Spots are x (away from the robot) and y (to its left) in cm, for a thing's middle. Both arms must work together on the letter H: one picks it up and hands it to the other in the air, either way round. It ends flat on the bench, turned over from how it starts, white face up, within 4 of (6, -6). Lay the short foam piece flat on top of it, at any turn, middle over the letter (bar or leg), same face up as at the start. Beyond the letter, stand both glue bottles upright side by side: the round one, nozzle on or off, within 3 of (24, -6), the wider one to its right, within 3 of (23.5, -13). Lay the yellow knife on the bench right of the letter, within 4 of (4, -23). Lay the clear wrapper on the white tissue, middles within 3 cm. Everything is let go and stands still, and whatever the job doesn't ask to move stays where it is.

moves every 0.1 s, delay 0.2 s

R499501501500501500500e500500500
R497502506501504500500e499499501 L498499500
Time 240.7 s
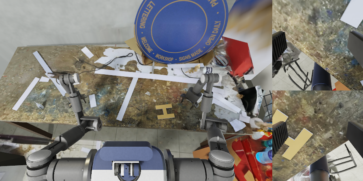C560 R598766365496600493572498431074e617742322 L394768367500600494576504565075e416743323

R494505509501508499500e498500501 L498499501
R490509511501511499500e497500501
R486512513501513499500e496500501
R483514514501515498500e495500501
R482515514501517498500e494500501
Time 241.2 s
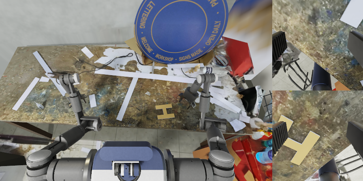C560 R595769369497600495561498421074e616742321 L394768367500600494576504565075e416743323

R481516514501517499500e494501501
R480517514501517499500e494501501
R480517512502517499500e494500500
R481516511502515499500e495501500
R483515509501513499500e495500501
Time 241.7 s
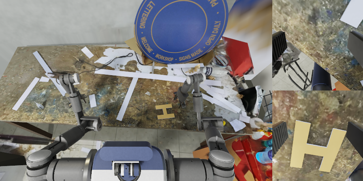C560 R584779375499600497532498405074e613743321 L394768367500600494576504565075e416743323

R486511508501511499500e496499501
R490508506501509500500e498499501
R495504505501505500500e499500500
R499500503e500499501
R500498503
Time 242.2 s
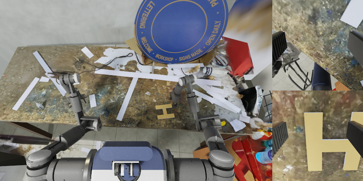C560 R576786378501600499512499401074e610744321 L394768367500600494576504565075e416743323

R501498503
R502498503
R502498503
R501498503
R501499502
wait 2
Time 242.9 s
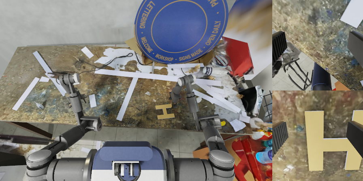C560 R576786379501600499511499401074e610744321 L394768367500600494576504565075e416743323

hold
R498505501
R496510501
R496512500500500501493
R497513500500499500493
R498513499499499500485
R498513499499500500485
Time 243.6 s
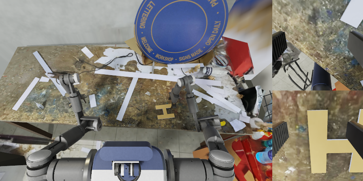C560 R575790380500600500511500401070e610745320 L394768367500600494576504565075e416743323

R499513500500500500488
R499513499
R500508499
R500504499
R500504500
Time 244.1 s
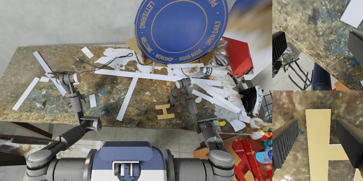C560 R574796380500600500511500401051e609747318 L394768367500600494576504565075e416743323

R500505500
R500505499
R501503499500500500493
R501501500500500500493
R500500500500500500485
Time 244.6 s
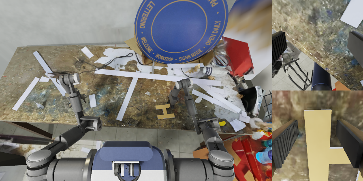C560 R574798380500600500511500401050e610748317 L394768367500600494576504565075e416743323

R500500500500500500485
R500500500500500500485
R500501499499500500485
R500500500500500500493
R500500500500500500493
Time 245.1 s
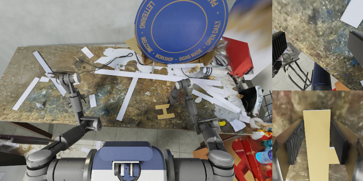C560 R574798380500600500511500401034e609748317 L394768367500600494576504565075e416743323

R501494500500500500493
R500488500
R500486500
R500489501
R500490501
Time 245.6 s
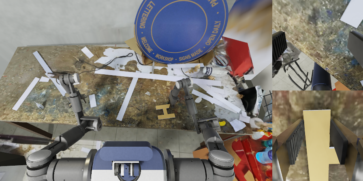C560 R574796379501600499511499401034e609747318 L394768367500600494576504565075e416743323

R500487501
R500485501
R500489501
R500496501
hold
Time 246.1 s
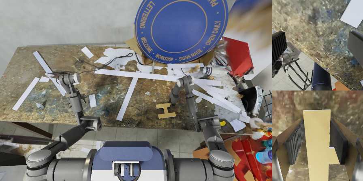C560 R575790379501600499511499401034e609745320 L394768367500600494576504565075e416743323

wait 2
R494499502500499502490e498499501
R478497508500497509490e493499503
R458492515500494518490e486499505
R441483521500493527490e479498507
R427471528502493534490e474496508
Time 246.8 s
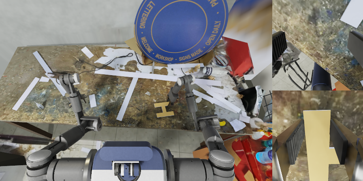C560 R568788382491600499515501401033e607744321 L394768367500600494576504565075e416743323

R419455534504494540490e470495509
R418439539507496544490e468493509
R427425544509500546490e467493508
R442415547509503547490e467491507
R460411549508507546490e469490507
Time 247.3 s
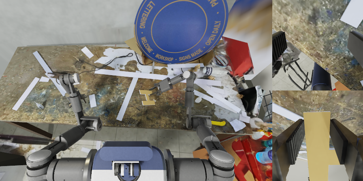C560 R524760402422562505516527405033e592741326 L394768367500600494576504565075e416743323

R480415550507510542490e472490505
R496429545506511536490e475491504
R505444539503511530490e479493502
R509462529501509522490e484495501
R506480516500506513490e490497500
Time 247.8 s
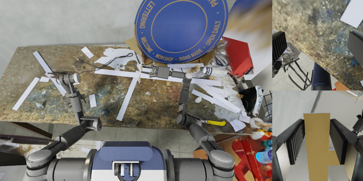C560 R514722425403498523478539410033e579737328 L394768367500600494576504565075e416743323

R502493505500502505490e496500499
hold
hold
hold
hold
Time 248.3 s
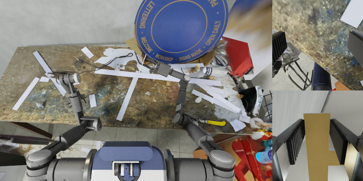C560 R516714432406481530465535413033e575736329 L394768367500600494576504565075e416743323

L501501502501501500500e500501500
L504503510503503499500e500501499
L508505521506506498500e500502498
L514507531509509497500e500504497
L522508540512512496500e500505496
L530507545514514494500e500506494
L540504549516515492500e500507494
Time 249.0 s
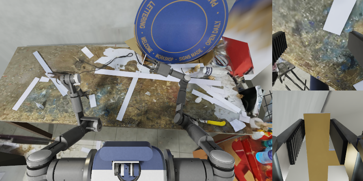C560 R516714432406481530465535413033e575736329 L401770382505599509583491554075e416744322

L550500551518516491500e500508493
L560495549519517489500e500509492
L570489546520516486500e500509491
L577481540519515483500e500509491
L582474532519515481500e500508492
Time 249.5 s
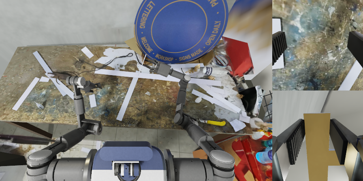C560 R516714432406481530465535413033e575736329 L427768407528589535590463522075e416747319

L583465524518514480500e500509491
L581459515517512478500e500508491
L576453508515510477500e500509490
L568451500512509476500e500508491
L559447496511507476500e500508491
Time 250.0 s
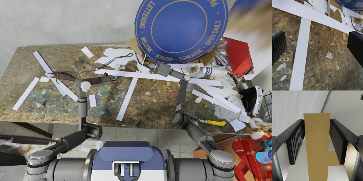C560 R516714432406481530465535413033e575736329 L472748421568554550569430482075e416752315

L548448494509505477500e500508490
L538450492507504477500e500507491
L528454492504502479500e500507492
L519462493503501482500e500506493
L513467495502501484500e501505494
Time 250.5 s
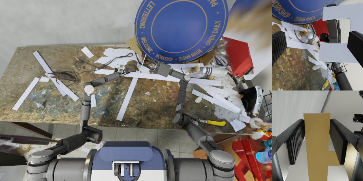C560 R516714432406481530465535413033e575736329 L498718419587509548530412462075e416755310

L508476496501500488500e501503495
L505483498500500492500e500503496
L502491498500500495500e500501498
L501498499e500501499
L500501500
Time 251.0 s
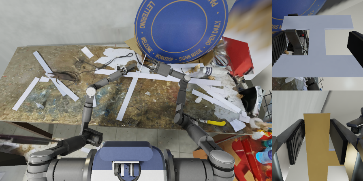C560 R516714432406481530465535413033e575736329 L504703417587486547507409459075e416757308

hold
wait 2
L506501501500500500493
L511501501500500500493
L513501500501500499485e487500505
L513500501501500499485e481500506
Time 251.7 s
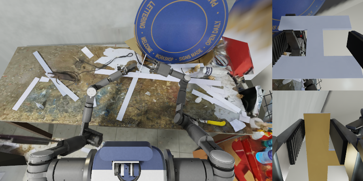C560 R516714432406481530465535413033e575736329 L505704417587485547507409459071e416757308

L512505501500500501485
L513502501500500501491
Re506503499 L508500500e483497508
Re507503499 L504499500e474497510
R500502500 L503504500
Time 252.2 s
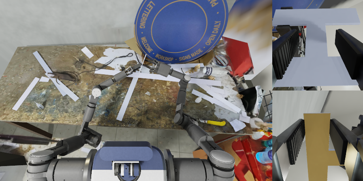C560 R516713432407481530465535413033e575736329 L512704417587484547506409459047e413757309

L504502501
L505500500e487496506
L503500500500500500493e486497506
L501503500500500501493
L500501500500500500485
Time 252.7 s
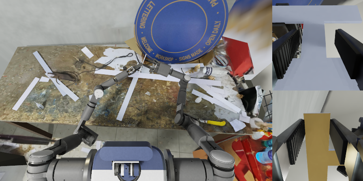C560 R516713432407481530465535413033e576737328 L514704418587484548506409459045e406755313

L500500500500500500485
L499500500500500500485
L500499500500500500485
L500500500500500500493
L500500500500500500493
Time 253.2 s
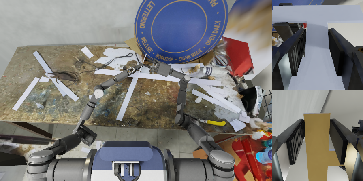C560 R516713432407480530465535413033e577737328 L514705418587484548506409459029e405755313

R499500500500500500522 L500500500500500500493
R500500500500500500522
R500500500500500500518 Le487497505
R500500500500500500505 Le484495507
R504496498500500500506e507504499 L497498501
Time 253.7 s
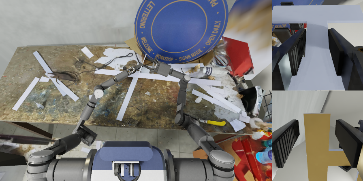C560 R516713432407481530465535413050e577737328 L514704418587484548506409459029e405755313

R508492497500500500506e510504498 L496492502
R510493497500500499505 L496488502
R508494498 L497491501e485493508
R508493498501500500519 L497491501e483492509
R509492498500500500519 L496491501
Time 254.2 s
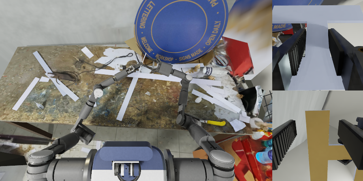C560 R519710431407481530465534413056e580738328 L513702418587485547506409459029e401753316

R510491498500500500515 L495488501
R507493498501500500505 L496491501
R504497499 L499495500
L500498500
hold
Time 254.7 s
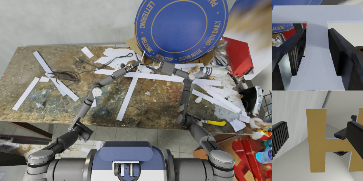C560 R522707430406481529466535413073e581738328 L511698418587485547506409459029e398751318

hold
hold
R500502499501500497500e503500500
R499507494507499489500e513499502
R502517488515497479500e526496505
R508529484520494470500e539492508
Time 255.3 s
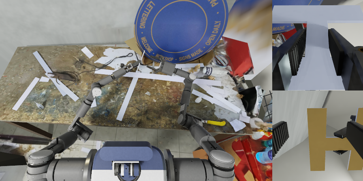C560 R523708429406484529467538414073e584738328 L511698419587485547507409459029e398751319

R520541481523492463500e550487508
R536554479525489457500e559484506
R557565479524486453500e566479503
R580570478522484451500e570474498
R601570476518482450500e571471492
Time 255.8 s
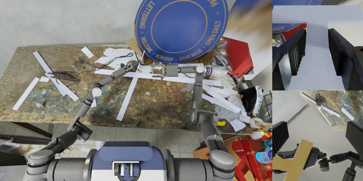C560 R533730418409537516519576437073e606732331 L511698419587485547506409459029e397751319

R617564472512481452500e569468487
R627553468506482455500e565467482
R628539464501484460500e559469478
R619525463498487467500e550471476
R602515464496490473500e541476477
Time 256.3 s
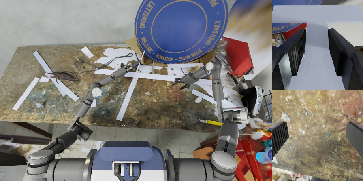C560 R589763402464593507590537477073e640718326 L511698419587485547506409459029e397751319

R577508471496492480500e529481481
R544503482497496489500e517489488
R517500493499499496500e507496495
R504499499
hold
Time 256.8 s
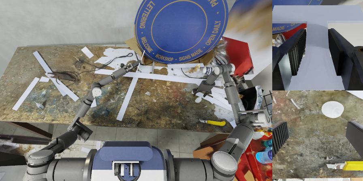C560 R629770388500600499600500491073e656708317 L511698419587485547506409459029e397751319

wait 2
L507508497501501503490e503500500
L526529490504502511490e508500500
L547557479509505520490e514500501
L563580465513510527490e520500501
L569596454517513533490e526499501
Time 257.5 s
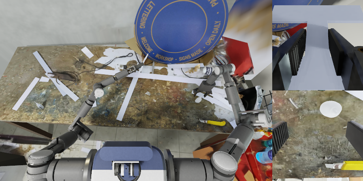C560 R629770388500600499600500491073e657707317 L518706416589492545516413454029e400750319

L566605445520516536490e529498500
L557606439523520536490e530497500
L544600440524522535490e530497499
L530587447523521532490e528496498
L519571456520519526490e524497498
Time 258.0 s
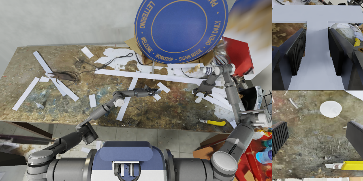C560 R629770388500600499600500491073e657707317 L550759390589538525540460418029e412749319

L511551468515515519490e518497498
L505529481509509512490e511498499
L502510493503504504490e505499499
L501501498
hold
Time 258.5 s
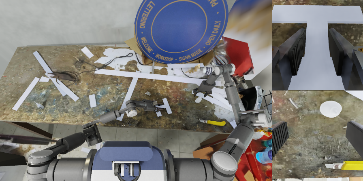C560 R629770388500600499600500491073e657707317 L557788373575563518524499403029e422748319

hold
hold
L500505500
L500509499
L500511499e506509488
L500511499e508509487
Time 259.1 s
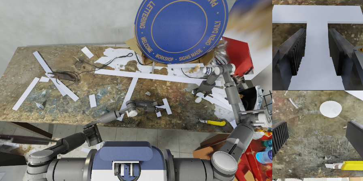C560 R629770388500600499600500491073e657707317 L557789372575564518523499403029e422749318

L502507498
L500505499
L500504500
L500505500
L500503500500500500522e504504494
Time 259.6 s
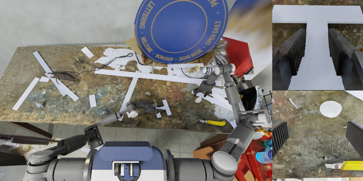C560 R629770388500600499600500491073e657707317 L557793372575564517523499403029e424751315

L500501500500500500522e504504494
L501499499500500500518
L500500500500500500505
L499494499500500500526
L497488499500500500526
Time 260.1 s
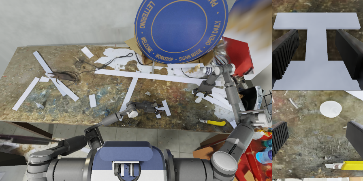C560 R629770388500600499600500491073e657707317 L557794372575563518524499403048e425752313

L496486500500500500519
L496487500500500500505
L498491500
L498491500
L497488500
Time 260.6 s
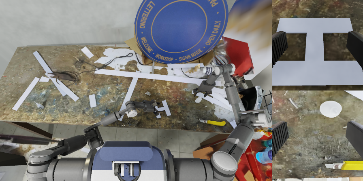C560 R629770388500600499600500491073e657707317 L556789371575564517523499403073e424752314

L497486500
L497486500
L498491500
L499497501
hold
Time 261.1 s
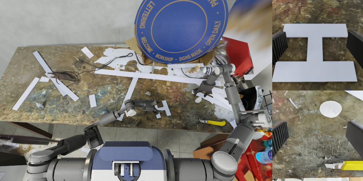C560 R629770388500600499600500491073e657707317 L555783371575564517523499403073e424751315

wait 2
L495500504500498501500e499501499
L482500516499494502500e497502498
L464500530497488504500e495504497
L444501543494481506500e492505497
L425502551493476507500e490506496
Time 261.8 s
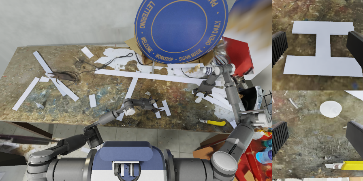C560 R629770388500600499600500491073e657707317 L549782376572566521530499405073e422751315

L405502556492471507500e488507494
L386503552491465508500e488508493
L371504544490461507500e487508492
L363504529489459506500e487508492
L359505513488457506500e488507492
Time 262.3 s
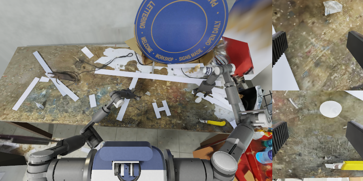C560 R629770388500600499600500491073e657707317 L492784405539581544581493441073e417755312

L362504496489456505500e489507492
L375504481490458503500e490507491
L393503471491463502500e491506492
L414502468492469502500e493504494
L439501471494476501500e495503495
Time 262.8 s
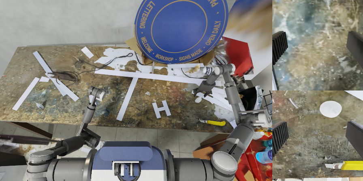C560 R629770388500600499600500491073e657707317 L423787402497592539598496517073e411758308

L467500482497486501500e497502496
L488500494500495501500e498501498
L498501499
hold
hold
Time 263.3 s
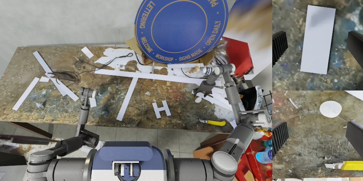C560 R629770388500600499600500491073e657707317 L405787394487594532592499540073e409760306

hold
L501506500499504499493
L502511500499509500493
L501514499500509500494
L501515499500509500500e477507491
L499515499500505500500e478505493
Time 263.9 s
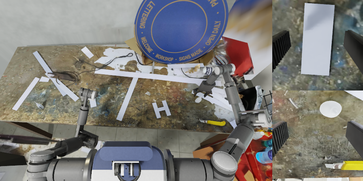C560 R629770388500600499600500491073e657707317 L406790394489594532594499533066e407761305

L496514499
L499510498
L500506499
L500505500
L500505500e491501499
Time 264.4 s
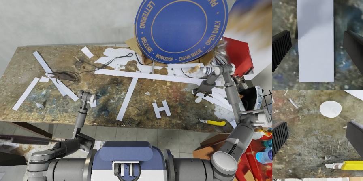C560 R629770388500600499600500491073e657707317 L406796394492594534596498527066e401763301

L500504499500500501493e491500500
L497501499500500501493
L499500500500500500485
L500500500500500500485
L500500500500500500485
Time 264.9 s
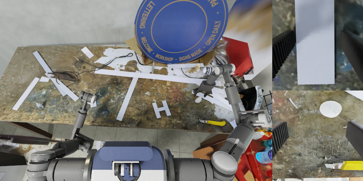C560 R629770388500600499600500491073e657707317 L406798394492594534596499527057e399764300

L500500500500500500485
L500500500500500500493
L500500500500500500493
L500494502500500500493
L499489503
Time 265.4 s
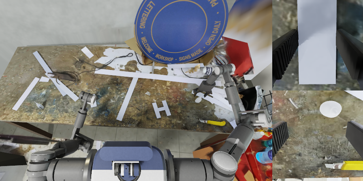C560 R629770388500600499600500491073e657707317 L406798394492594534596499527049e399764301

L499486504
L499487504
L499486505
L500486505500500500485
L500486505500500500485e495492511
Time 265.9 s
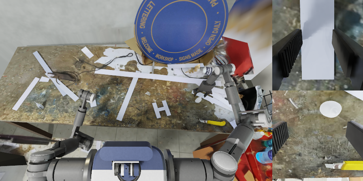C560 R629770388500600499600500491073e657707317 L405793395491594533596500527039e399762304

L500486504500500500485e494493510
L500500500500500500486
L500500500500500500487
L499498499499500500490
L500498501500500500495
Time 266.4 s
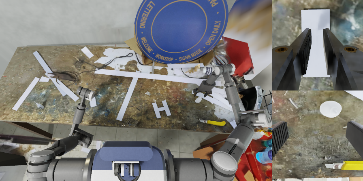C560 R629770388500600499600500491073e657707317 L406788396492594533596499527010e398759308

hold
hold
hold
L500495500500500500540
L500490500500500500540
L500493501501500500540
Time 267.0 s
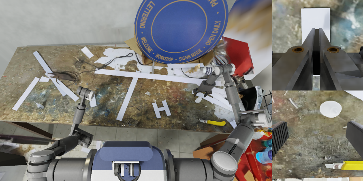C560 R629770388500600499600500491073e657707317 L406788396492594532596499527003e398759308

L500498501501500500540
L500500500500500500535
L500500500500500500524
L500500500500500500510
hold
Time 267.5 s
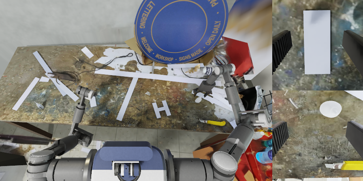C560 R629770388500600499600500491073e657707317 L405786396491594533596499527072e398758309

hold
hold
L501505497
L501510494
L501513494500500500493
L500514496500500500493
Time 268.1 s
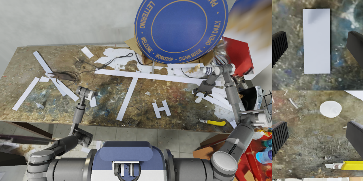C560 R629770388500600499600500491073e657707317 L406787395492594533596499527073e398759308

L500509497500500500494
L500509498
L500513499
L499509499
L499509498
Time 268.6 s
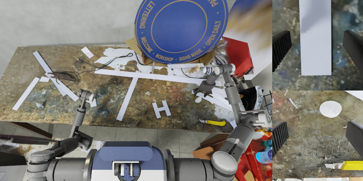C560 R629770388500600499600500491073e657707317 L406792394492594534596499527066e397762304

L500513499
L500510499
L499505499
L499504500
L500505499
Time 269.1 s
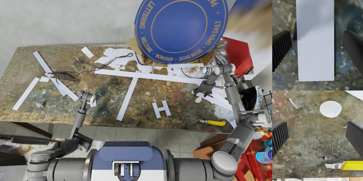C560 R629770388500600499600500491073e657707317 L406797394492594533596499527066e397763301

L500505499
L500503500500500500493
L499501500500500500493
L499500500500500500485
L500500500500500501485
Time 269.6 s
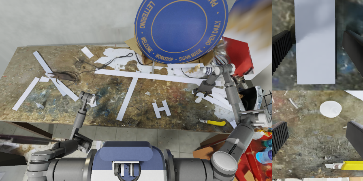C560 R629770388500600499600500491073e657707317 L406799394492594534596499527062e397764300

L500500500500500501485e495500500
L499500499500501501485e494500500
L499500499500501500493
L500500499500500500493
L499494501500500500493
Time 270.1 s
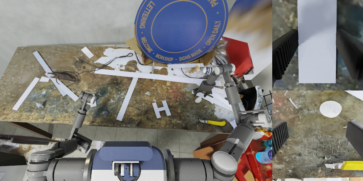C560 R629770388500600499600500491073e657707317 L406798394491594534596499528049e395763301

L499489503
L499487504
L499487504
L499486504
L499486505
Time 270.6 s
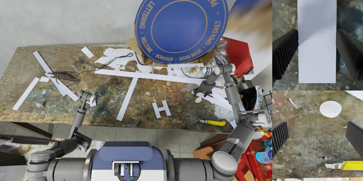C560 R629770388500600499600500491073e657707317 L405795394491594533596499527049e395762303

L499486505
L499487504
L500492503
L500497502
hold
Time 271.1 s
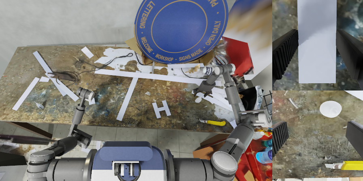C560 R629770388500600499600500491073e657707317 L405788396491594534596500527049e396759307

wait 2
L508499502501503500490e501499501
L531495509503510500490e502498504
L561492514505519499490e504495508
L587489512506528498490e506494510
L607488504507534498490e508492512
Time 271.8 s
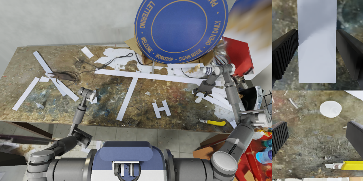C560 R629770388500600499600500491073e657707317 L418786400497592538599498512049e397758309

L618489490507537497490e509492513
L621492471506538497490e510492512
L615495456505537498490e510492511
L601499447504534498490e510492510
L581502445503528498490e508494508
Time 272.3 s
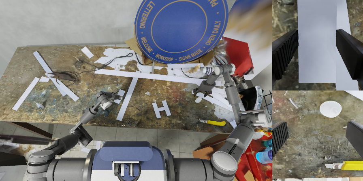C560 R629770388500600499600500491073e657707317 L474781393528587541588494452049e400755315

L558504452502521498490e506496505
L532503470501513499490e504497503
L511502488500505500490e502498502
L501500498
hold
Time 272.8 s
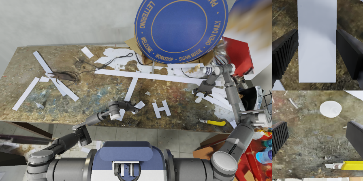C560 R629770388500600499600500491073e657707317 L506783370545585529561494421049e404752318

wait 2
L505502500500501501490e504498502
L519504501500504501490e513493507
L536507501500509502490e523486512
L548509500500511503490e533479516
L554509501500512503490e539474517
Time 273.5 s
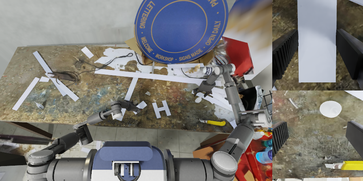C560 R629770388500600499600500491073e657707317 L512784370545585527558495418049e408750320

L555506501500513503490e541471516
L550506502501511504490e540469514
L543502502502509503490e535471510
L531501502501506502490e527477507
L518499502501504501490e516485504
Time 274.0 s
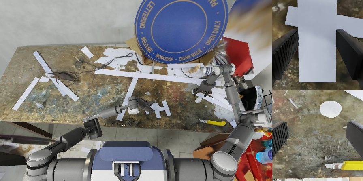C560 R629770388500600499600500491073e657707317 L538789370545588517539498408049e426737327

L507499501e507494501
hold
hold
hold
hold
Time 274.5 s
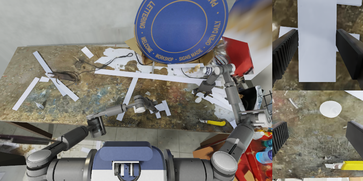C560 R629770388500600499600500491073e657707317 L545789370545588515534499406049e433731329

L500505500
L500510499
L499513499e505515487
L499513499e506515487
L502510496
L500506498
L500505500
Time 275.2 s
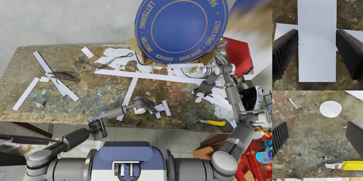C560 R629770388500600499600500491073e657707317 L545793370545588516533500406049e434735326

L500505500
L500503500500499500522
L500500500500499500522
L500500499499500500518
L500500500499500500506
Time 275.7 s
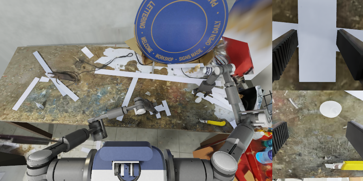C560 R629770388500600499600500491073e657707317 L545795370545588516534500406058e434736325

L498494500500500500506
L497488499500500500506
L497486499500500500505
L497486499
L497486499e502502498
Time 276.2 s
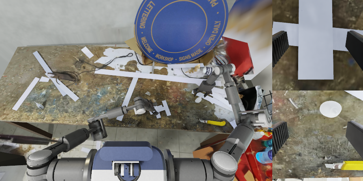C560 R629770388500600499600500491073e657707317 L545793370545588516534500406072e434736325

L497486500e503502497
L498486498
L498486498
L499493499
L500498500
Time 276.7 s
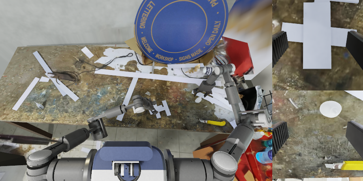C560 R629770388500600499600500491073e657707317 L543786369545588516534500406072e433735326

hold
hold
L498501502501499499500e497504498
L492502506503496497500e490515493
L484503510506493495500e481528484
L476503511508490493500e474538476
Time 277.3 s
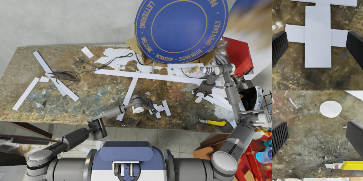C560 R629770388500600499600500491073e657707317 L542784370546587518535501406072e432737325

L468501510509488492500e469543469
L464498506509488491500e468541465
L463495504508488491500e470536465
L467495500505490493500e476527469
L478497499503494496500e485516481
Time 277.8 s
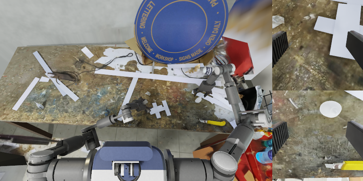C560 R629770388500600499600500491073e657707317 L528781377551575542555510417072e419754312

L492501498e494506492
L498502498
hold
hold
hold
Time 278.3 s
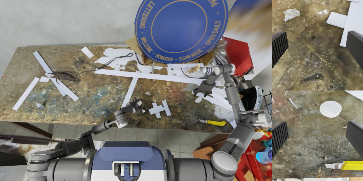C560 R629770388500600499600500491073e657707317 L520779377552570549561510422072e413761305

L494499507500498500500e501499501
L478493526501491501500e500498503
L454485549503483501500e498497505
L429477567505477501500e495496506
L403470576505470501500e494495508
L379464576505463500500e494493510
L359460566506458499500e493493510
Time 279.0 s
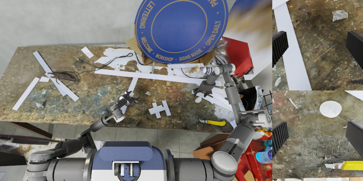C560 R629770388500600499600500491073e657707317 L496773400534568565581514443072e411760306

L343459549506455498500e493493509
L333461526505453497500e493493509
L334465500505452496500e494492509
L341470475506451496500e494492508
L355477454505452495500e495493508
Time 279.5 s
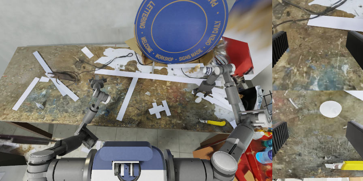C560 R629770388500600499600500491073e657707317 L415753426473561575596514523072e408757311

L375485439504455494500e496492508
L399491432503460494500e497493506
L422495432503465495500e498494505
L445499440503471496500e499496504
L464501454501479497500e499497503
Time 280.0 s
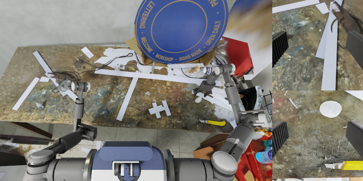C560 R629770388500600499600500491073e657707317 L343744394428561532542502591072e406753315

L481501473500488498500e500497502
L494500491500496499500e500499501
hold
hold
hold
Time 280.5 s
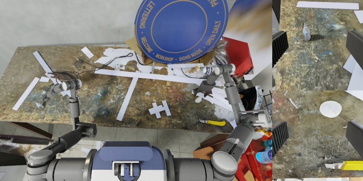C560 R629770388500600499600500491073e657707317 L333743381424563517522500598072e406752316

hold
R505502502500499500500
R510503504500497500500
R510506503500497500500
R509508503500497500500
R508511502500497500494
R506512502500497500494
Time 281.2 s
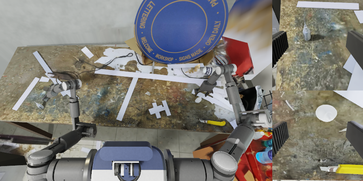C560 R632771390500600500600500496073e657707316 L333743381424563517522500598072e406752316

R505513500499497500494
R504513500499497500500
R503513501500497500500
R502513500500497500500
R502514499500497500500
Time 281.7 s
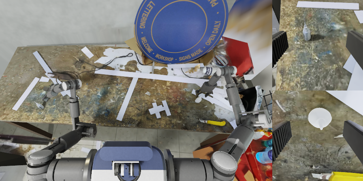C560 R636777391500600500600500502067e658709315 L333743381424563517522500598072e406752316

R501514500500497500500
R501514499499497500500
R500514499499497500500
R500514500
R500514499
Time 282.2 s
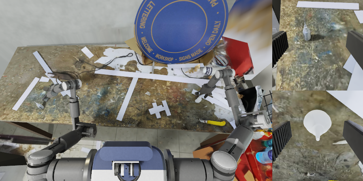C560 R637784391501600500600500508067e658711314 L333743381424563517522500598072e406752316

R500512499
R500510499
R499506499500500500494
R499502499500500500494
R500501500500500500488
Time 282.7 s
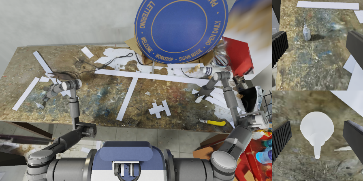C560 R637790391500600499600500508066e657713314 L333743381424563517522500598072e406752316

R500500500500500500488
R500500500500500500488
R500500500500500500488
R500500500500500500488
R500500500500500500488
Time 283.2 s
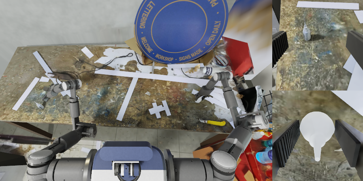C560 R637790391500600499600500508045e657714314 L333743381424563517522500598072e406752316

R500500500500500500488
R500500500500500500488
R500500500500500500494
R500500500500500500494
R500494500500500500494
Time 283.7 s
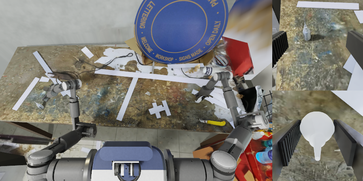C560 R637790391500600499600500508043e657713314 L333743381424563517522500598072e406752316

R500488500500500500504
R501486501
R500491501
R500491501
R500487500
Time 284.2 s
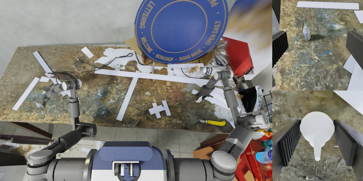C560 R637787390501600499600499509043e657712314 L333743381424563517522500598072e406752316

R500485501
R501491501
R501491501
R500487501
R500485501
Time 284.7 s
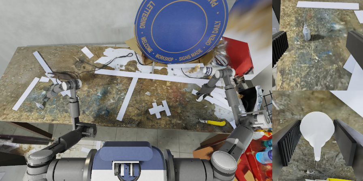C560 R637782390501600499600499509043e658710315 L333743381424563517522500598072e406752316

R500491501
R500497501
hold
hold
hold
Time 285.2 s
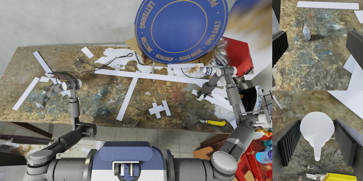C560 R637778390501600499600499509043e656709316 L333743381424563517522500598072e406752316

R495500507501499500500e495501505
R481502523502496501500e480505517
R461505539503492501500e461508531
R440506549503488501500e443509540
R423508549501485501500e428506544
R410509541500484501500e419502540
R406508528499483501500e419499532
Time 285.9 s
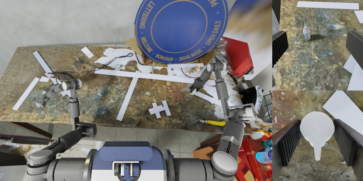C560 R621780407501600503597498522043e640711328 L333743381424563517522500598072e406752316

R411508514497483501500e425495523
R426506505497485500500e439493515
R452503501498490500500e462494508
R477500499499496501500e484498503
R494499499
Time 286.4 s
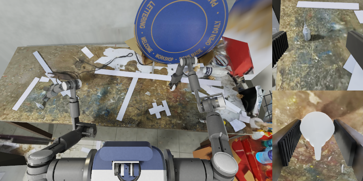C560 R581784418501600500587499549043e606710341 L333743381424563517522500598072e406752316

hold
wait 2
R500505500
R499511500
R499513499
R500513499
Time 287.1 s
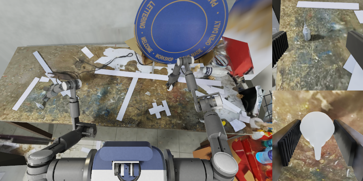C560 R578785418500600500587500550043e602710342 L333743381424563517522500598072e406752316

R500509499
R500505499
R500504500
R499505499
R499503499500500500522
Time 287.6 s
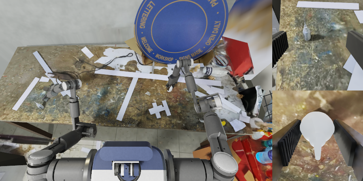C560 R579789418500600500587500550043e602712341 L333743381424563517522500598072e406752316

R500501500500500500522
R500500500500500500517
R500499500500500500505
R500494500500500500513
R500488500500500500513
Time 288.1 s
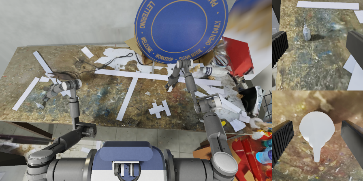C560 R578790418500600500587500550062e601712341 L333743381424563517522500598072e406752316

R500487500500500500510
R500490501
R500490501
R500488500
R500486500
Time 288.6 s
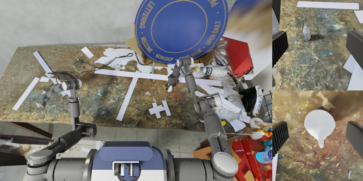C560 R578786417500600499586500550073e602711342 L333743381424563517522500598072e406752316

R501490501
R501490501
R500487500
R500486501
R500490501
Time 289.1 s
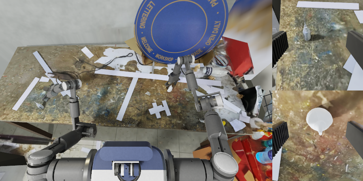C560 R578780417500600499586500550073e602708342 L333743381424563517522500598072e406752316

R500490501
R500488500
R500485501
R500490501
R500496501
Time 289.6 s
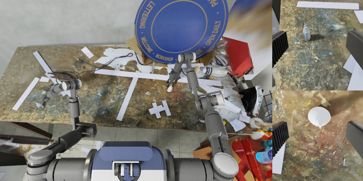C560 R578774417500600499586500550073e602706343 L333743381424563517522500598072e406752316

hold
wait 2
R505499501501500499500e504501499
R518497506503499498500e514501498
R537494510505497497500e528500496
R555491511507496496500e543500492
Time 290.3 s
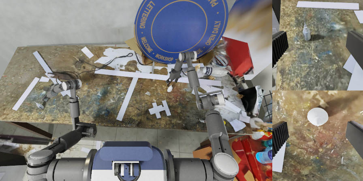C560 R579771418501600500586499550073e605704343 L333743381424563517522500598072e406752316

R569489509508495495500e555499487
R579489502508493493500e564497480
R585491492506491491500e570494473
R587495479504489491500e572491465
R585500465502488491500e574488455
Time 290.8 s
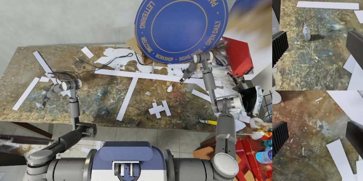C560 R609766422508599514579485560073e629703336 L333743381424563517522500598072e406752316

R583506449498488491500e572484447
R573511434495488492500e565481442
R566516422492489495500e559479436
R556519413490490497500e550478434
R546519409489492499500e541478434
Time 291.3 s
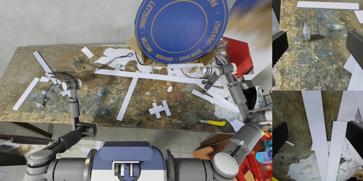C560 R647769398516597515558478578073e664696311 L333743381424563517522500598072e406752316

R533517409488493501500e532479438
R523515416489495502500e523481445
R514512429491496502500e516483454
R509508446493498502500e510487465
R505504468496499502500e505493479
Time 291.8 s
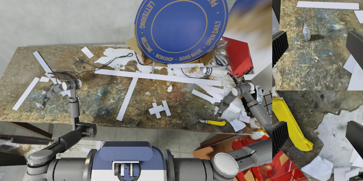C560 R663779349513599497545497589073e682686281 L333743381424563517522500598072e406752316

R503501488e502497491
R501500497
hold
hold
hold
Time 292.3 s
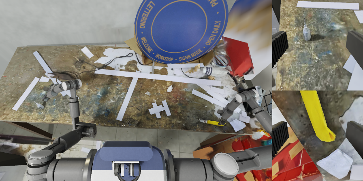C560 R664780342511599493544501590073e685683273 L333743381424563517522500598072e406752316

R499505499501497501500
R498511499501493502500
R499513497500492503493
R498513498500492503493
R499512498501492503485
R499512498501492503489
R500513497500493502493
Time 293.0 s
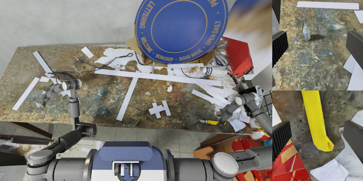C560 R662785342506600498529501596062e685683271 L333743381424563517522500598072e406752316

R499513498500493503500
R500513498501492503500
R501513498501492503500
R500513497500496501500
R501513498
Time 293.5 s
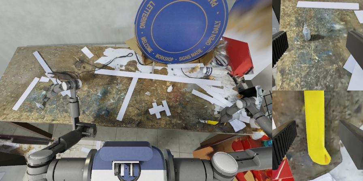C560 R661791342501600500515500599055e685683269 L333743381424563517522500598072e406752316

R499509499
R499506499
R500505499
R500505499
R500503500500500500493
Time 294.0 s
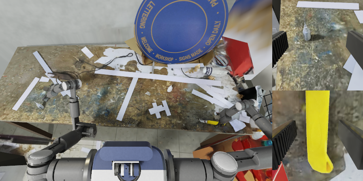C560 R662796341500600500513500599055e685684269 L333743381424563517522500598072e406752316

R500501500500500500493
R500500500499500500485
R500500500499500500485
R499500501500500500485
R500501499500500500485
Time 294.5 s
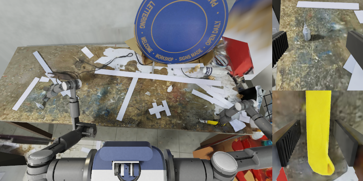C560 R662797341501600499514501599040e685684269 L333743381424563517522500598072e406752316

R500500500500500500493
R500500500500500500493
R500494500500500500493
R500488500
R500486501
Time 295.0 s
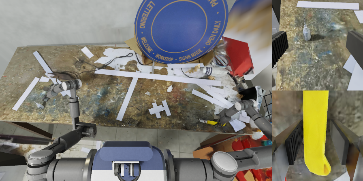C560 R662797340501600499514501599035e685684269 L333743381424563517522500598072e406752316

R501489501
R501488501
R500486501
R500486501
R500489501
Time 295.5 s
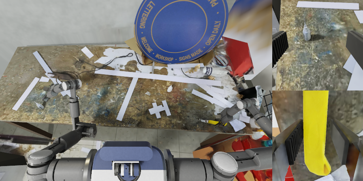C560 R662791340501600498514502599035e685683268 L333743381424563517522500598072e406752316

R500489501
R500486501
R501485501
R500489501
R500495501
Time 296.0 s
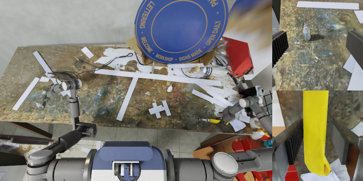C560 R662785340501600498514502599035e686681267 L333743381424563517522500598072e406752316

hold
hold
hold
R497500503e499502504
R488501512499501499490e497509517
R476502524499503497490e493519534
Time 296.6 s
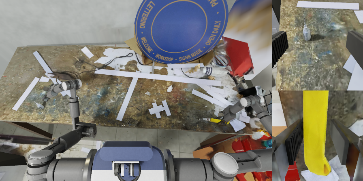C560 R662782341501600499514501599035e685682268 L333743381424563517522500598072e406752316

R460505535500504496490e487530547
R446507539501505497490e480541554
R436509540502508498490e471551556
R430511536503513500490e463558552
R426511528503516503490e457562544
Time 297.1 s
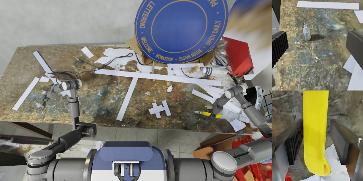C560 R646783356508600499525499597035e679696286 L333743381424563517522500598072e406752316

R428511519502518505490e452562535
R435511510501520506490e452558526
R447510504500519506490e456548516
R461509500498515505490e465536510
R475506498498509504490e478522505
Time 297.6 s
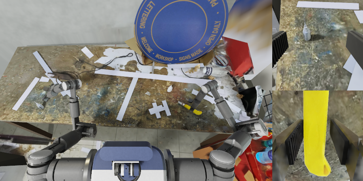C560 R614788368505600501558497581035e658724305 L333743381424563517522500598072e406752316

R489502499500503502490e491509501
R497501500
hold
hold
hold
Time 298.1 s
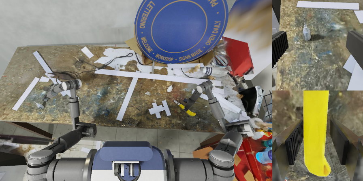C560 R605789367501600499567500574035e649733307 L333743381424563517522500598072e406752316

R499504499
R499508499
R500510499
R500511499
R500511499
R500510499
R500508499e503497499
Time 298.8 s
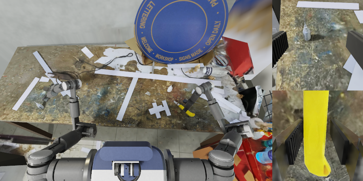C560 R605793368500600500567500574035e649735306 L333743381424563517522500598072e406752316

R500506499e504496500
R501504499
R500503500
R501502500500500500522
R500501500500500500522
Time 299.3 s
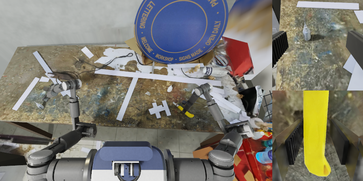C560 R604797367500600500567500575035e650735305 L333743381424563517522500598072e406752316

R500500500500500500518
R500500500500500500506
R500494500500500500521
R500488500500500500521e505489505
R500486501500500500516e505488506
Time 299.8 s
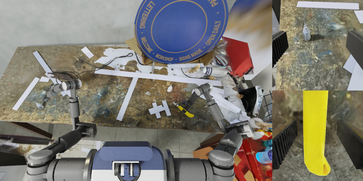C560 R604797367500600500567500574056e650734305 L333743381424563517522500598072e406752316

R502486501500500499505
R501486501
R500486501
R500486501
R500486501
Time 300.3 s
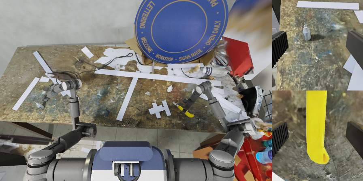C560 R605791367500600499567501574073e651731308 L333743381424563517522500598072e406752316

R500492501
R500498501e503495501
Re503496500
hold
hold
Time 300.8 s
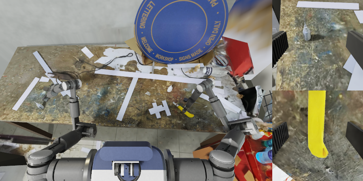C560 R604786367500600499567500574073e652728309 L333743381424563517522500598072e406752316

hold
R494501505500500501500e497500503
R477503517501500504500e487501511
R455504531502500507500e474502522
R435504542503500508500e461500531
R420502548503500509500e450496538
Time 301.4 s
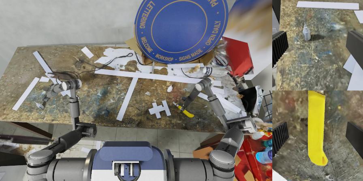C560 R599787372497600501567502574073e648728313 L333743381424563517522500598072e406752316

R410499549503499508500e443490540
R406495548505498506500e438484539
R407493543506497505500e437480534
R416491535505497503500e441478528
R431489528505497501500e448477522
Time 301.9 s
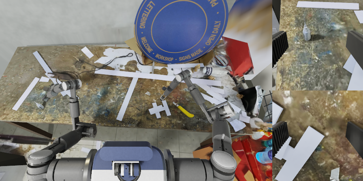C560 R556788398483598508567505574073e622724330 L333743381424563517522500598072e406752316

R446490519505498500500e459481515
R468493510503499499500e476488508
R487497504e490495503
R496499501
hold
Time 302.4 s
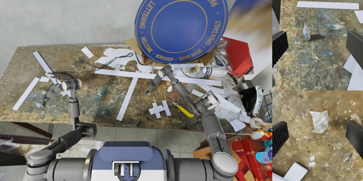C560 R530785409482597515565500576073e601715340 L333743381424563517522500598072e406752316

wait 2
R500505501498497497500
R500510503495495493500
R498512502493495492495
R495510502494495492495
R497511501494496491495
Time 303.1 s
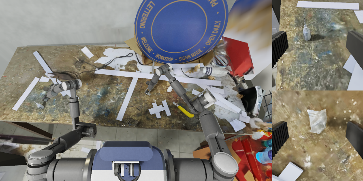C560 R530788410488599509561500580073e593711341 L333743381424563517522500598072e406752316

R495510500493495491490
R495510499496497496490
R494508496499500499490e485494497
R499509499
R499506498
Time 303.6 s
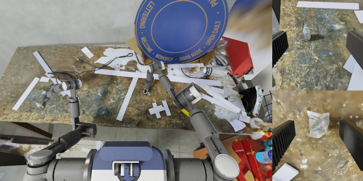C560 R529794411500600500554500584057e569697342 L333743381424563517522500598072e406752316

R499505500
R500505500
R499502499500500501495
R500501500500500500495
R502501501500500500490e497498500
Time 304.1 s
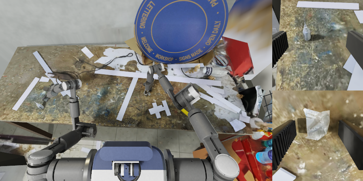C560 R529797410500600500554500584056e567697341 L333743381424563517522500598072e406752316

R501499500499500500490
R502499501500500499490
R499499498500501500490e505508500
R501500501500500500490e505508501
R501502501500500500490
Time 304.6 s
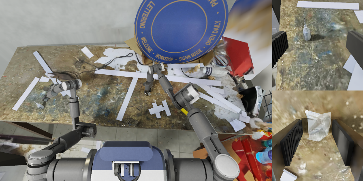C560 R529797411500600500555500584039e566696341 L333743381424563517522500598072e406752316

R496500498499500501490
R500500500500500500490e501498500
R499498500500500500490e504502501
R501501500500499500495
R499500500500501501495
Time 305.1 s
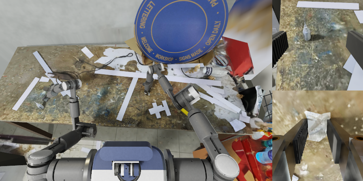C560 R529797411501600500554500584026e567698341 L333743381424563517522500598072e406752316

R501497495500500500495e515509502
R501493490500500500505e524516502
R505494491
R504495491
R502494490
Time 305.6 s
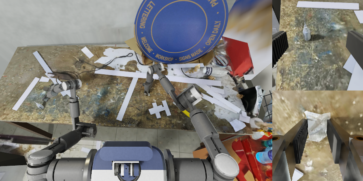C560 R528795408500600499555501584026e573702342 L333743381424563517522500598072e406752316

R502493490
R502493490
R502493491
R502493491
R501492490
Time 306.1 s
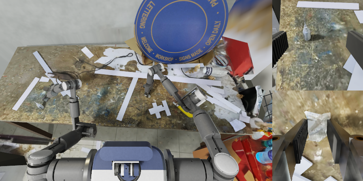C560 R528791402500600499555501584026e582707342 L333743381424563517522500598072e406752316

R502492489
R502493491
R502493491
R501492490
R501492490
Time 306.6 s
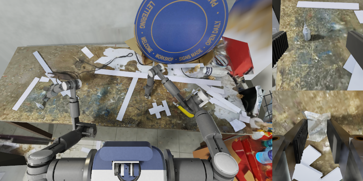C560 R529788396500600499555501584026e587710341 L333743381424563517522500598072e406752316

R502493491
R502496496
R502498500
hold
hold
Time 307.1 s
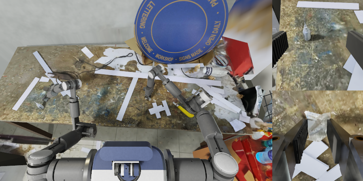C560 R529785392500600499554501584026e590711341 L333743381424563517522500598072e406752316

hold
hold
hold
R505501502e502499500
R519503507501503499500e512498501
R539505513501507497500e525495501
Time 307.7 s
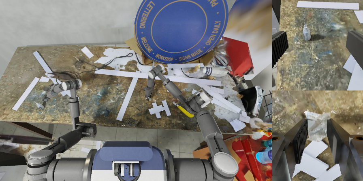C560 R529785392500600499555500584026e592711341 L333743381424563517522500598072e406752316

R561506519501510496500e538492501
R579505521501513496500e551490498
R597505520502516496500e562487494
R612504516502518496500e571483488
R624502509501520495500e575479481
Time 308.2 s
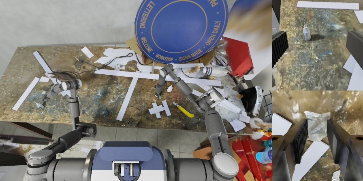C560 R562788400505600501570496571026e613707339 L333743381424563517522500598072e406752316

R632499499501523496500e577476472
R636496487501525497500e579474462
R639493474501527497500e577472453
R636492461501528498500e572472444
R629491449501529499500e565473436
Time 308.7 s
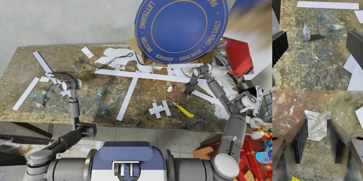C560 R620788398510600499591491541026e647697326 L333743381424563517522500598072e406752316

R619491439501530501500e557474431
R605492433501529502500e547476429
R591493429502527502500e538480428
R576495430502525502500e529483430
R564496431501524503500e521486436
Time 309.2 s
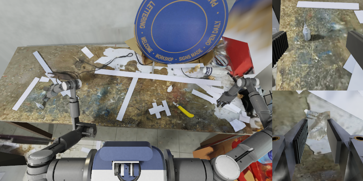C560 R679785370507600497599493490026e676684294 L333743381424563517522500598072e406752316

R549498439502521503500e514489444
R536499450502517502500e509492453
R525499462501512502500e505495466
R514500478500507501500e502498481
R505500491e501499492
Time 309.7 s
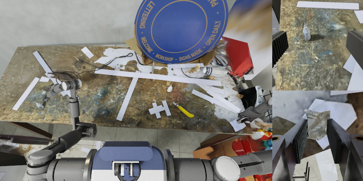C560 R704783340501600499589499454026e686677266 L333743381424563517522500598072e406752316

R501500497
hold
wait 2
R500505501
R499510502
R499512501
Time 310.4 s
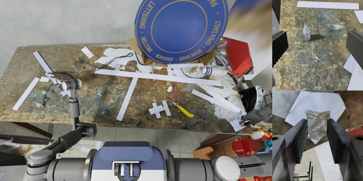C560 R707784336500600499587499450026e686677262 L333743381424563517522500598072e406752316

R499512500
R499513500
R500513499
R500511499
R500509499
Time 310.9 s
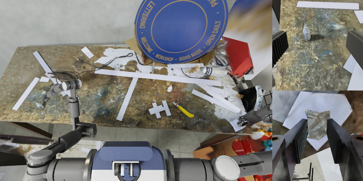C560 R706789337500600499587500450026e686678264 L333743381424563517522500598072e406752316

R499505500500500500522
R499502500500500500522
R500500500500500500517
R500500500500500500505
R500494500500499500530
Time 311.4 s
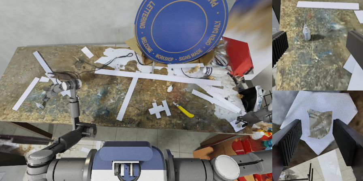C560 R707792337500600499587499450044e686678265 L333743381424563517522500598072e406752316

R500488500500500500530
R500485501501500500521
R500491501501500500506
R501491501
R500488500
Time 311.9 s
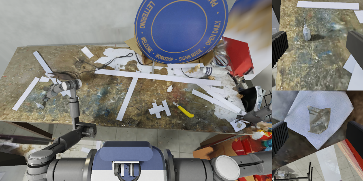C560 R706789336500600499587499450073e686678263 L333743381424563517522500598072e406752316

R500485501
R500491501
R500491502
R500488500
R501485501
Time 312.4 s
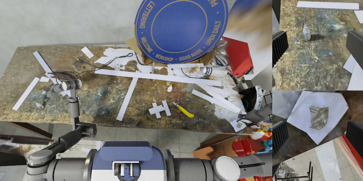C560 R706783336500600499587499450073e686677262 L333743381424563517522500598072e406752316

R501491501
R500497502
hold
hold
hold
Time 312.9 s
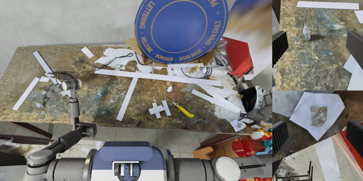C560 R707779336500600499587499450073e686677261 L333743381424563517522500598072e404754312

L494508500501500502500e496507492
L479530498501499506500e484523472
L466557493501499510500e471538447
L460575485500501512500e463543428
L463582478499504511500e461537420
L471574476499505507500e466525427
L482551479498504504500e478513450
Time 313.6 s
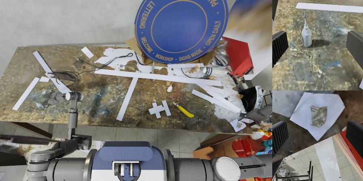C560 R707779336500600499587499450073e686677261 L319767379417551520522497598072e394765295

L492521488498502502500e491505479
L498505496
hold
hold
hold
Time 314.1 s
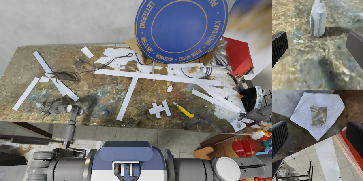C560 R707779336500600499587499450073e686677261 L313785372415548523526500596072e386772276

L495501502
L489503503
L492501502
L492501502500499500494
L489503504500500500494
L492501502500500500488
L491501501500500500488
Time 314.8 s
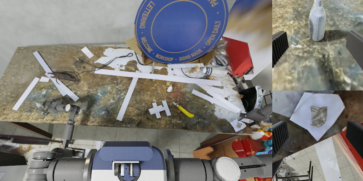C560 R707779336500600499587499450073e686677261 L309786374415547524527500596070e384771277

L489503504500500500490
L492502502e501499503
L492502502
L489505502
L492502502
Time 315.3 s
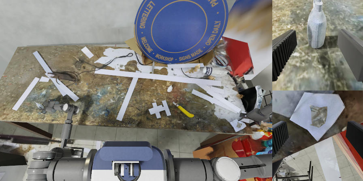C560 R707779336500600499587499450073e686677261 L304787376415547524526499596054e381770278

L491502502
L489504503
L492502501
L492502502
L489504503
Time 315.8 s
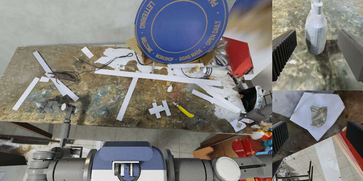C560 R707779336500600499587499450073e686677261 L300789377415547524527500596054e379769279

L492503501
L496501500
L497501501
L496501501
L496501501
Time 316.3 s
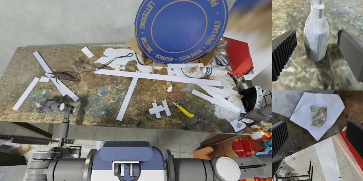C560 R707779336500600499587499450073e686677261 L296790378415547524527500596054e378769279

L498501500500500500494
L500500500500500500494
L500500500500500500488
L500500500500500500488
L500500500500500500488
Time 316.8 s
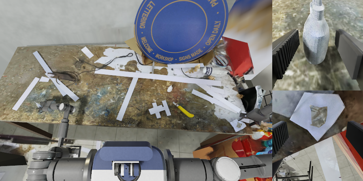C560 R707779336500600499587499450073e686677261 L295790378415547524527500596046e377769280

L500500500500500500488
L500500500500500500488
L500500500500500500488
L500500500500500500488
L500500500500500500488
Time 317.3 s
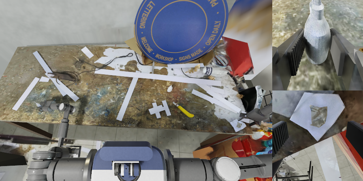C560 R707779336500600499587499450073e686677261 L295790378415547524527500596030e377769280

L500500500500500500494
L500500500500500500494
L500494500500500500494
L500488500500500500504
L500486501
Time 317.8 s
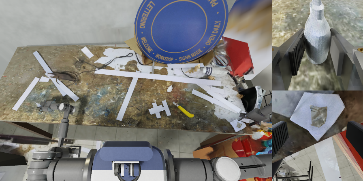C560 R707779336500600499587499450073e686677261 L295790378415547524527500596029e377769280

L500488501
L500488500
L500486500
L500485501e504499506
L499488501e505500505
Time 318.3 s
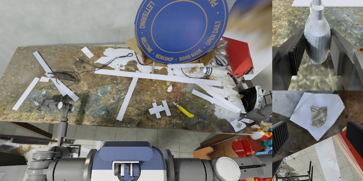C560 R707779336500600499587499450073e686677261 L295784378415547524527500596029e377768281

L500489500
L500486500
L500485501
L500488501
L500488501
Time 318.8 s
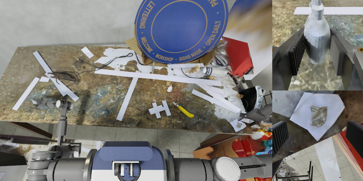C560 R707779336500600499587499450073e686677261 L295777378415547524527500596029e377767284

L500486500
L500485500
L500488501
L499494501
L499498501e505500502
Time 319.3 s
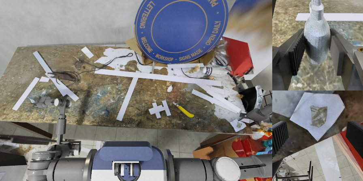C560 R707779336500600499587499450073e686677261 L295770378415547524527500596029e377766286

Le506501502
hold
hold
hold
hold
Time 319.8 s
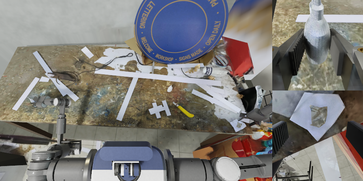C560 R707779336500600499587499450073e686677261 L295769378415547524527499596029e378766287

L507500509500503500500e501500501
L528502533499512499500e503500504
L559504563499523498500e505499507
L592504584499532497500e507498510
L624502592499540497500e509498513
L653499588500545498500e511498514
L594498546500526499500e507499508
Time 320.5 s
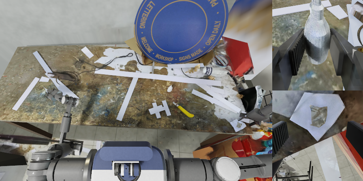C560 R707779336500600499587499450073e686677261 L325771407432551553562500579029e380766290

L604496534500527499500e507498509
L662492539502542499500e511498512
L610494521502527499500e508499507
L603493505502525499500e508498508
L644488497503535499500e510498510
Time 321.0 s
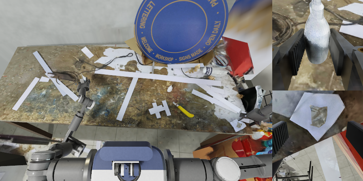C560 R707779336500600499587499450073e686677261 L395769433480551584597498524029e385765296

L644486484503534498500e512497510
L606488479503525498500e509498507
L562492484502515499500e505499504
L523498493501506500500e502500502
L504499499
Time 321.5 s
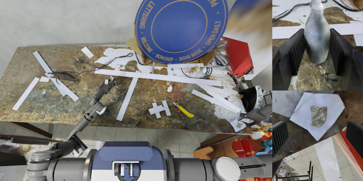C560 R707779336500600499587499450073e686677261 L455764428525547585596496473029e389764300

hold
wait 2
L508502501499501500500e503499503
L527507502499505500500e508497508
L551511503499510500500e514494513
L572517501498514500500e520491519
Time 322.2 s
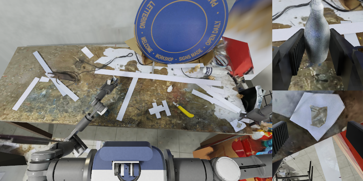C560 R707779336500600499587499450073e686677261 L461764427530546584595495469029e391763301

L589520498498517500500e526487523
L598521494499519500500e530483526
L600521489499519500500e532479528
L598520486499519500500e535475528
L591518484500518501500e536472527
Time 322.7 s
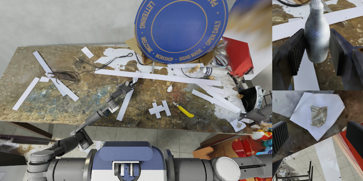C560 R707779336500600499587499450073e686677261 L505774425553548570581494442029e403757312

L579514486501515501500e536470525
L567512488502513501500e534470522
L552509493503511502500e531470518
L541505497503509502500e528472515
L530501501503506501500e523476511
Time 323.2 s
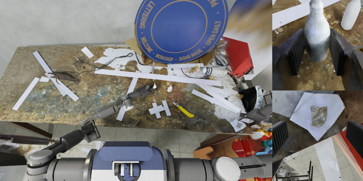C560 R707779336500600499587499450073e686677261 L547783417571548552561495421029e420743324

L519500503502503501500e517482507
L510499502e510490504
L504498501e503496501
hold
hold
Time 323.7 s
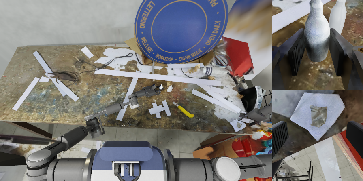C560 R707779336500600499587499450073e686677261 L559784417574547547554499416029e430733329

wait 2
L501504499
L501509498
L501512498
L501513499e509510489
L501509499e509510488
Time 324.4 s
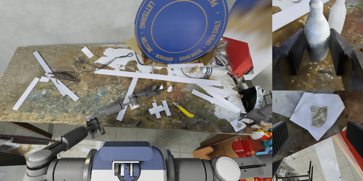C560 R707779336500600499587499450073e686677261 L560786417575547547554499416029e431734328

L502505499
L500505499
L500504500
L500503500501500500522
L500501500501501500522
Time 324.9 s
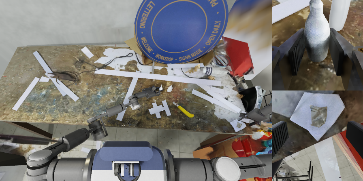C560 R707779336500600499587499450073e686677261 L559790417574547548554499416029e433736325

L500501499500500500517
hold
L497496497499500499526
L493492495499500500526
L490490495500500500519
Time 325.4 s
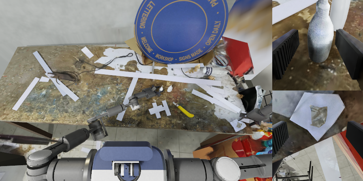C560 R707779336500600499587499450073e686677261 L560789417575546548554500416052e433737325

L491492496500500500505e492515491
L492492496e494515489
L493491494
L491491495
L491492496
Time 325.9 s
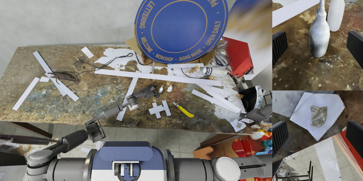C560 R707779336500600499587499450073e686677261 L556783413575546547554499416073e427742323

L491492496
L491491495
L491491495e492509494
L492493496e494509493
L495496499
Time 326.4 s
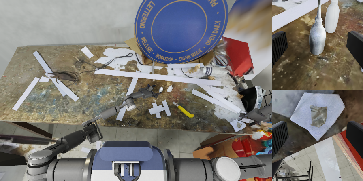C560 R707779336500600499587499450073e686677261 L552780411575547547554499416073e423745322

L498499500
hold
hold
hold
hold
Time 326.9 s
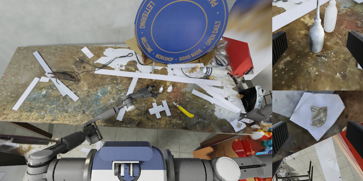C560 R707779336500600499587499450073e686677261 L550778410575547547554498416073e421747320

hold
hold
hold
hold
hold
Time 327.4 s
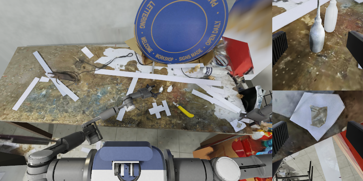C560 R707779336500600499587499450073e686677261 L550778410575547547554499416073e421747320

hold
hold
hold
hold
hold
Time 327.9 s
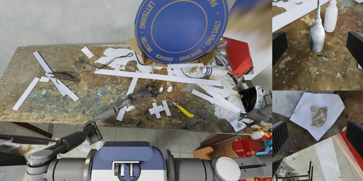C560 R707779336500600499587499450073e686677261 L550778410575547547554499416073e421747320

done
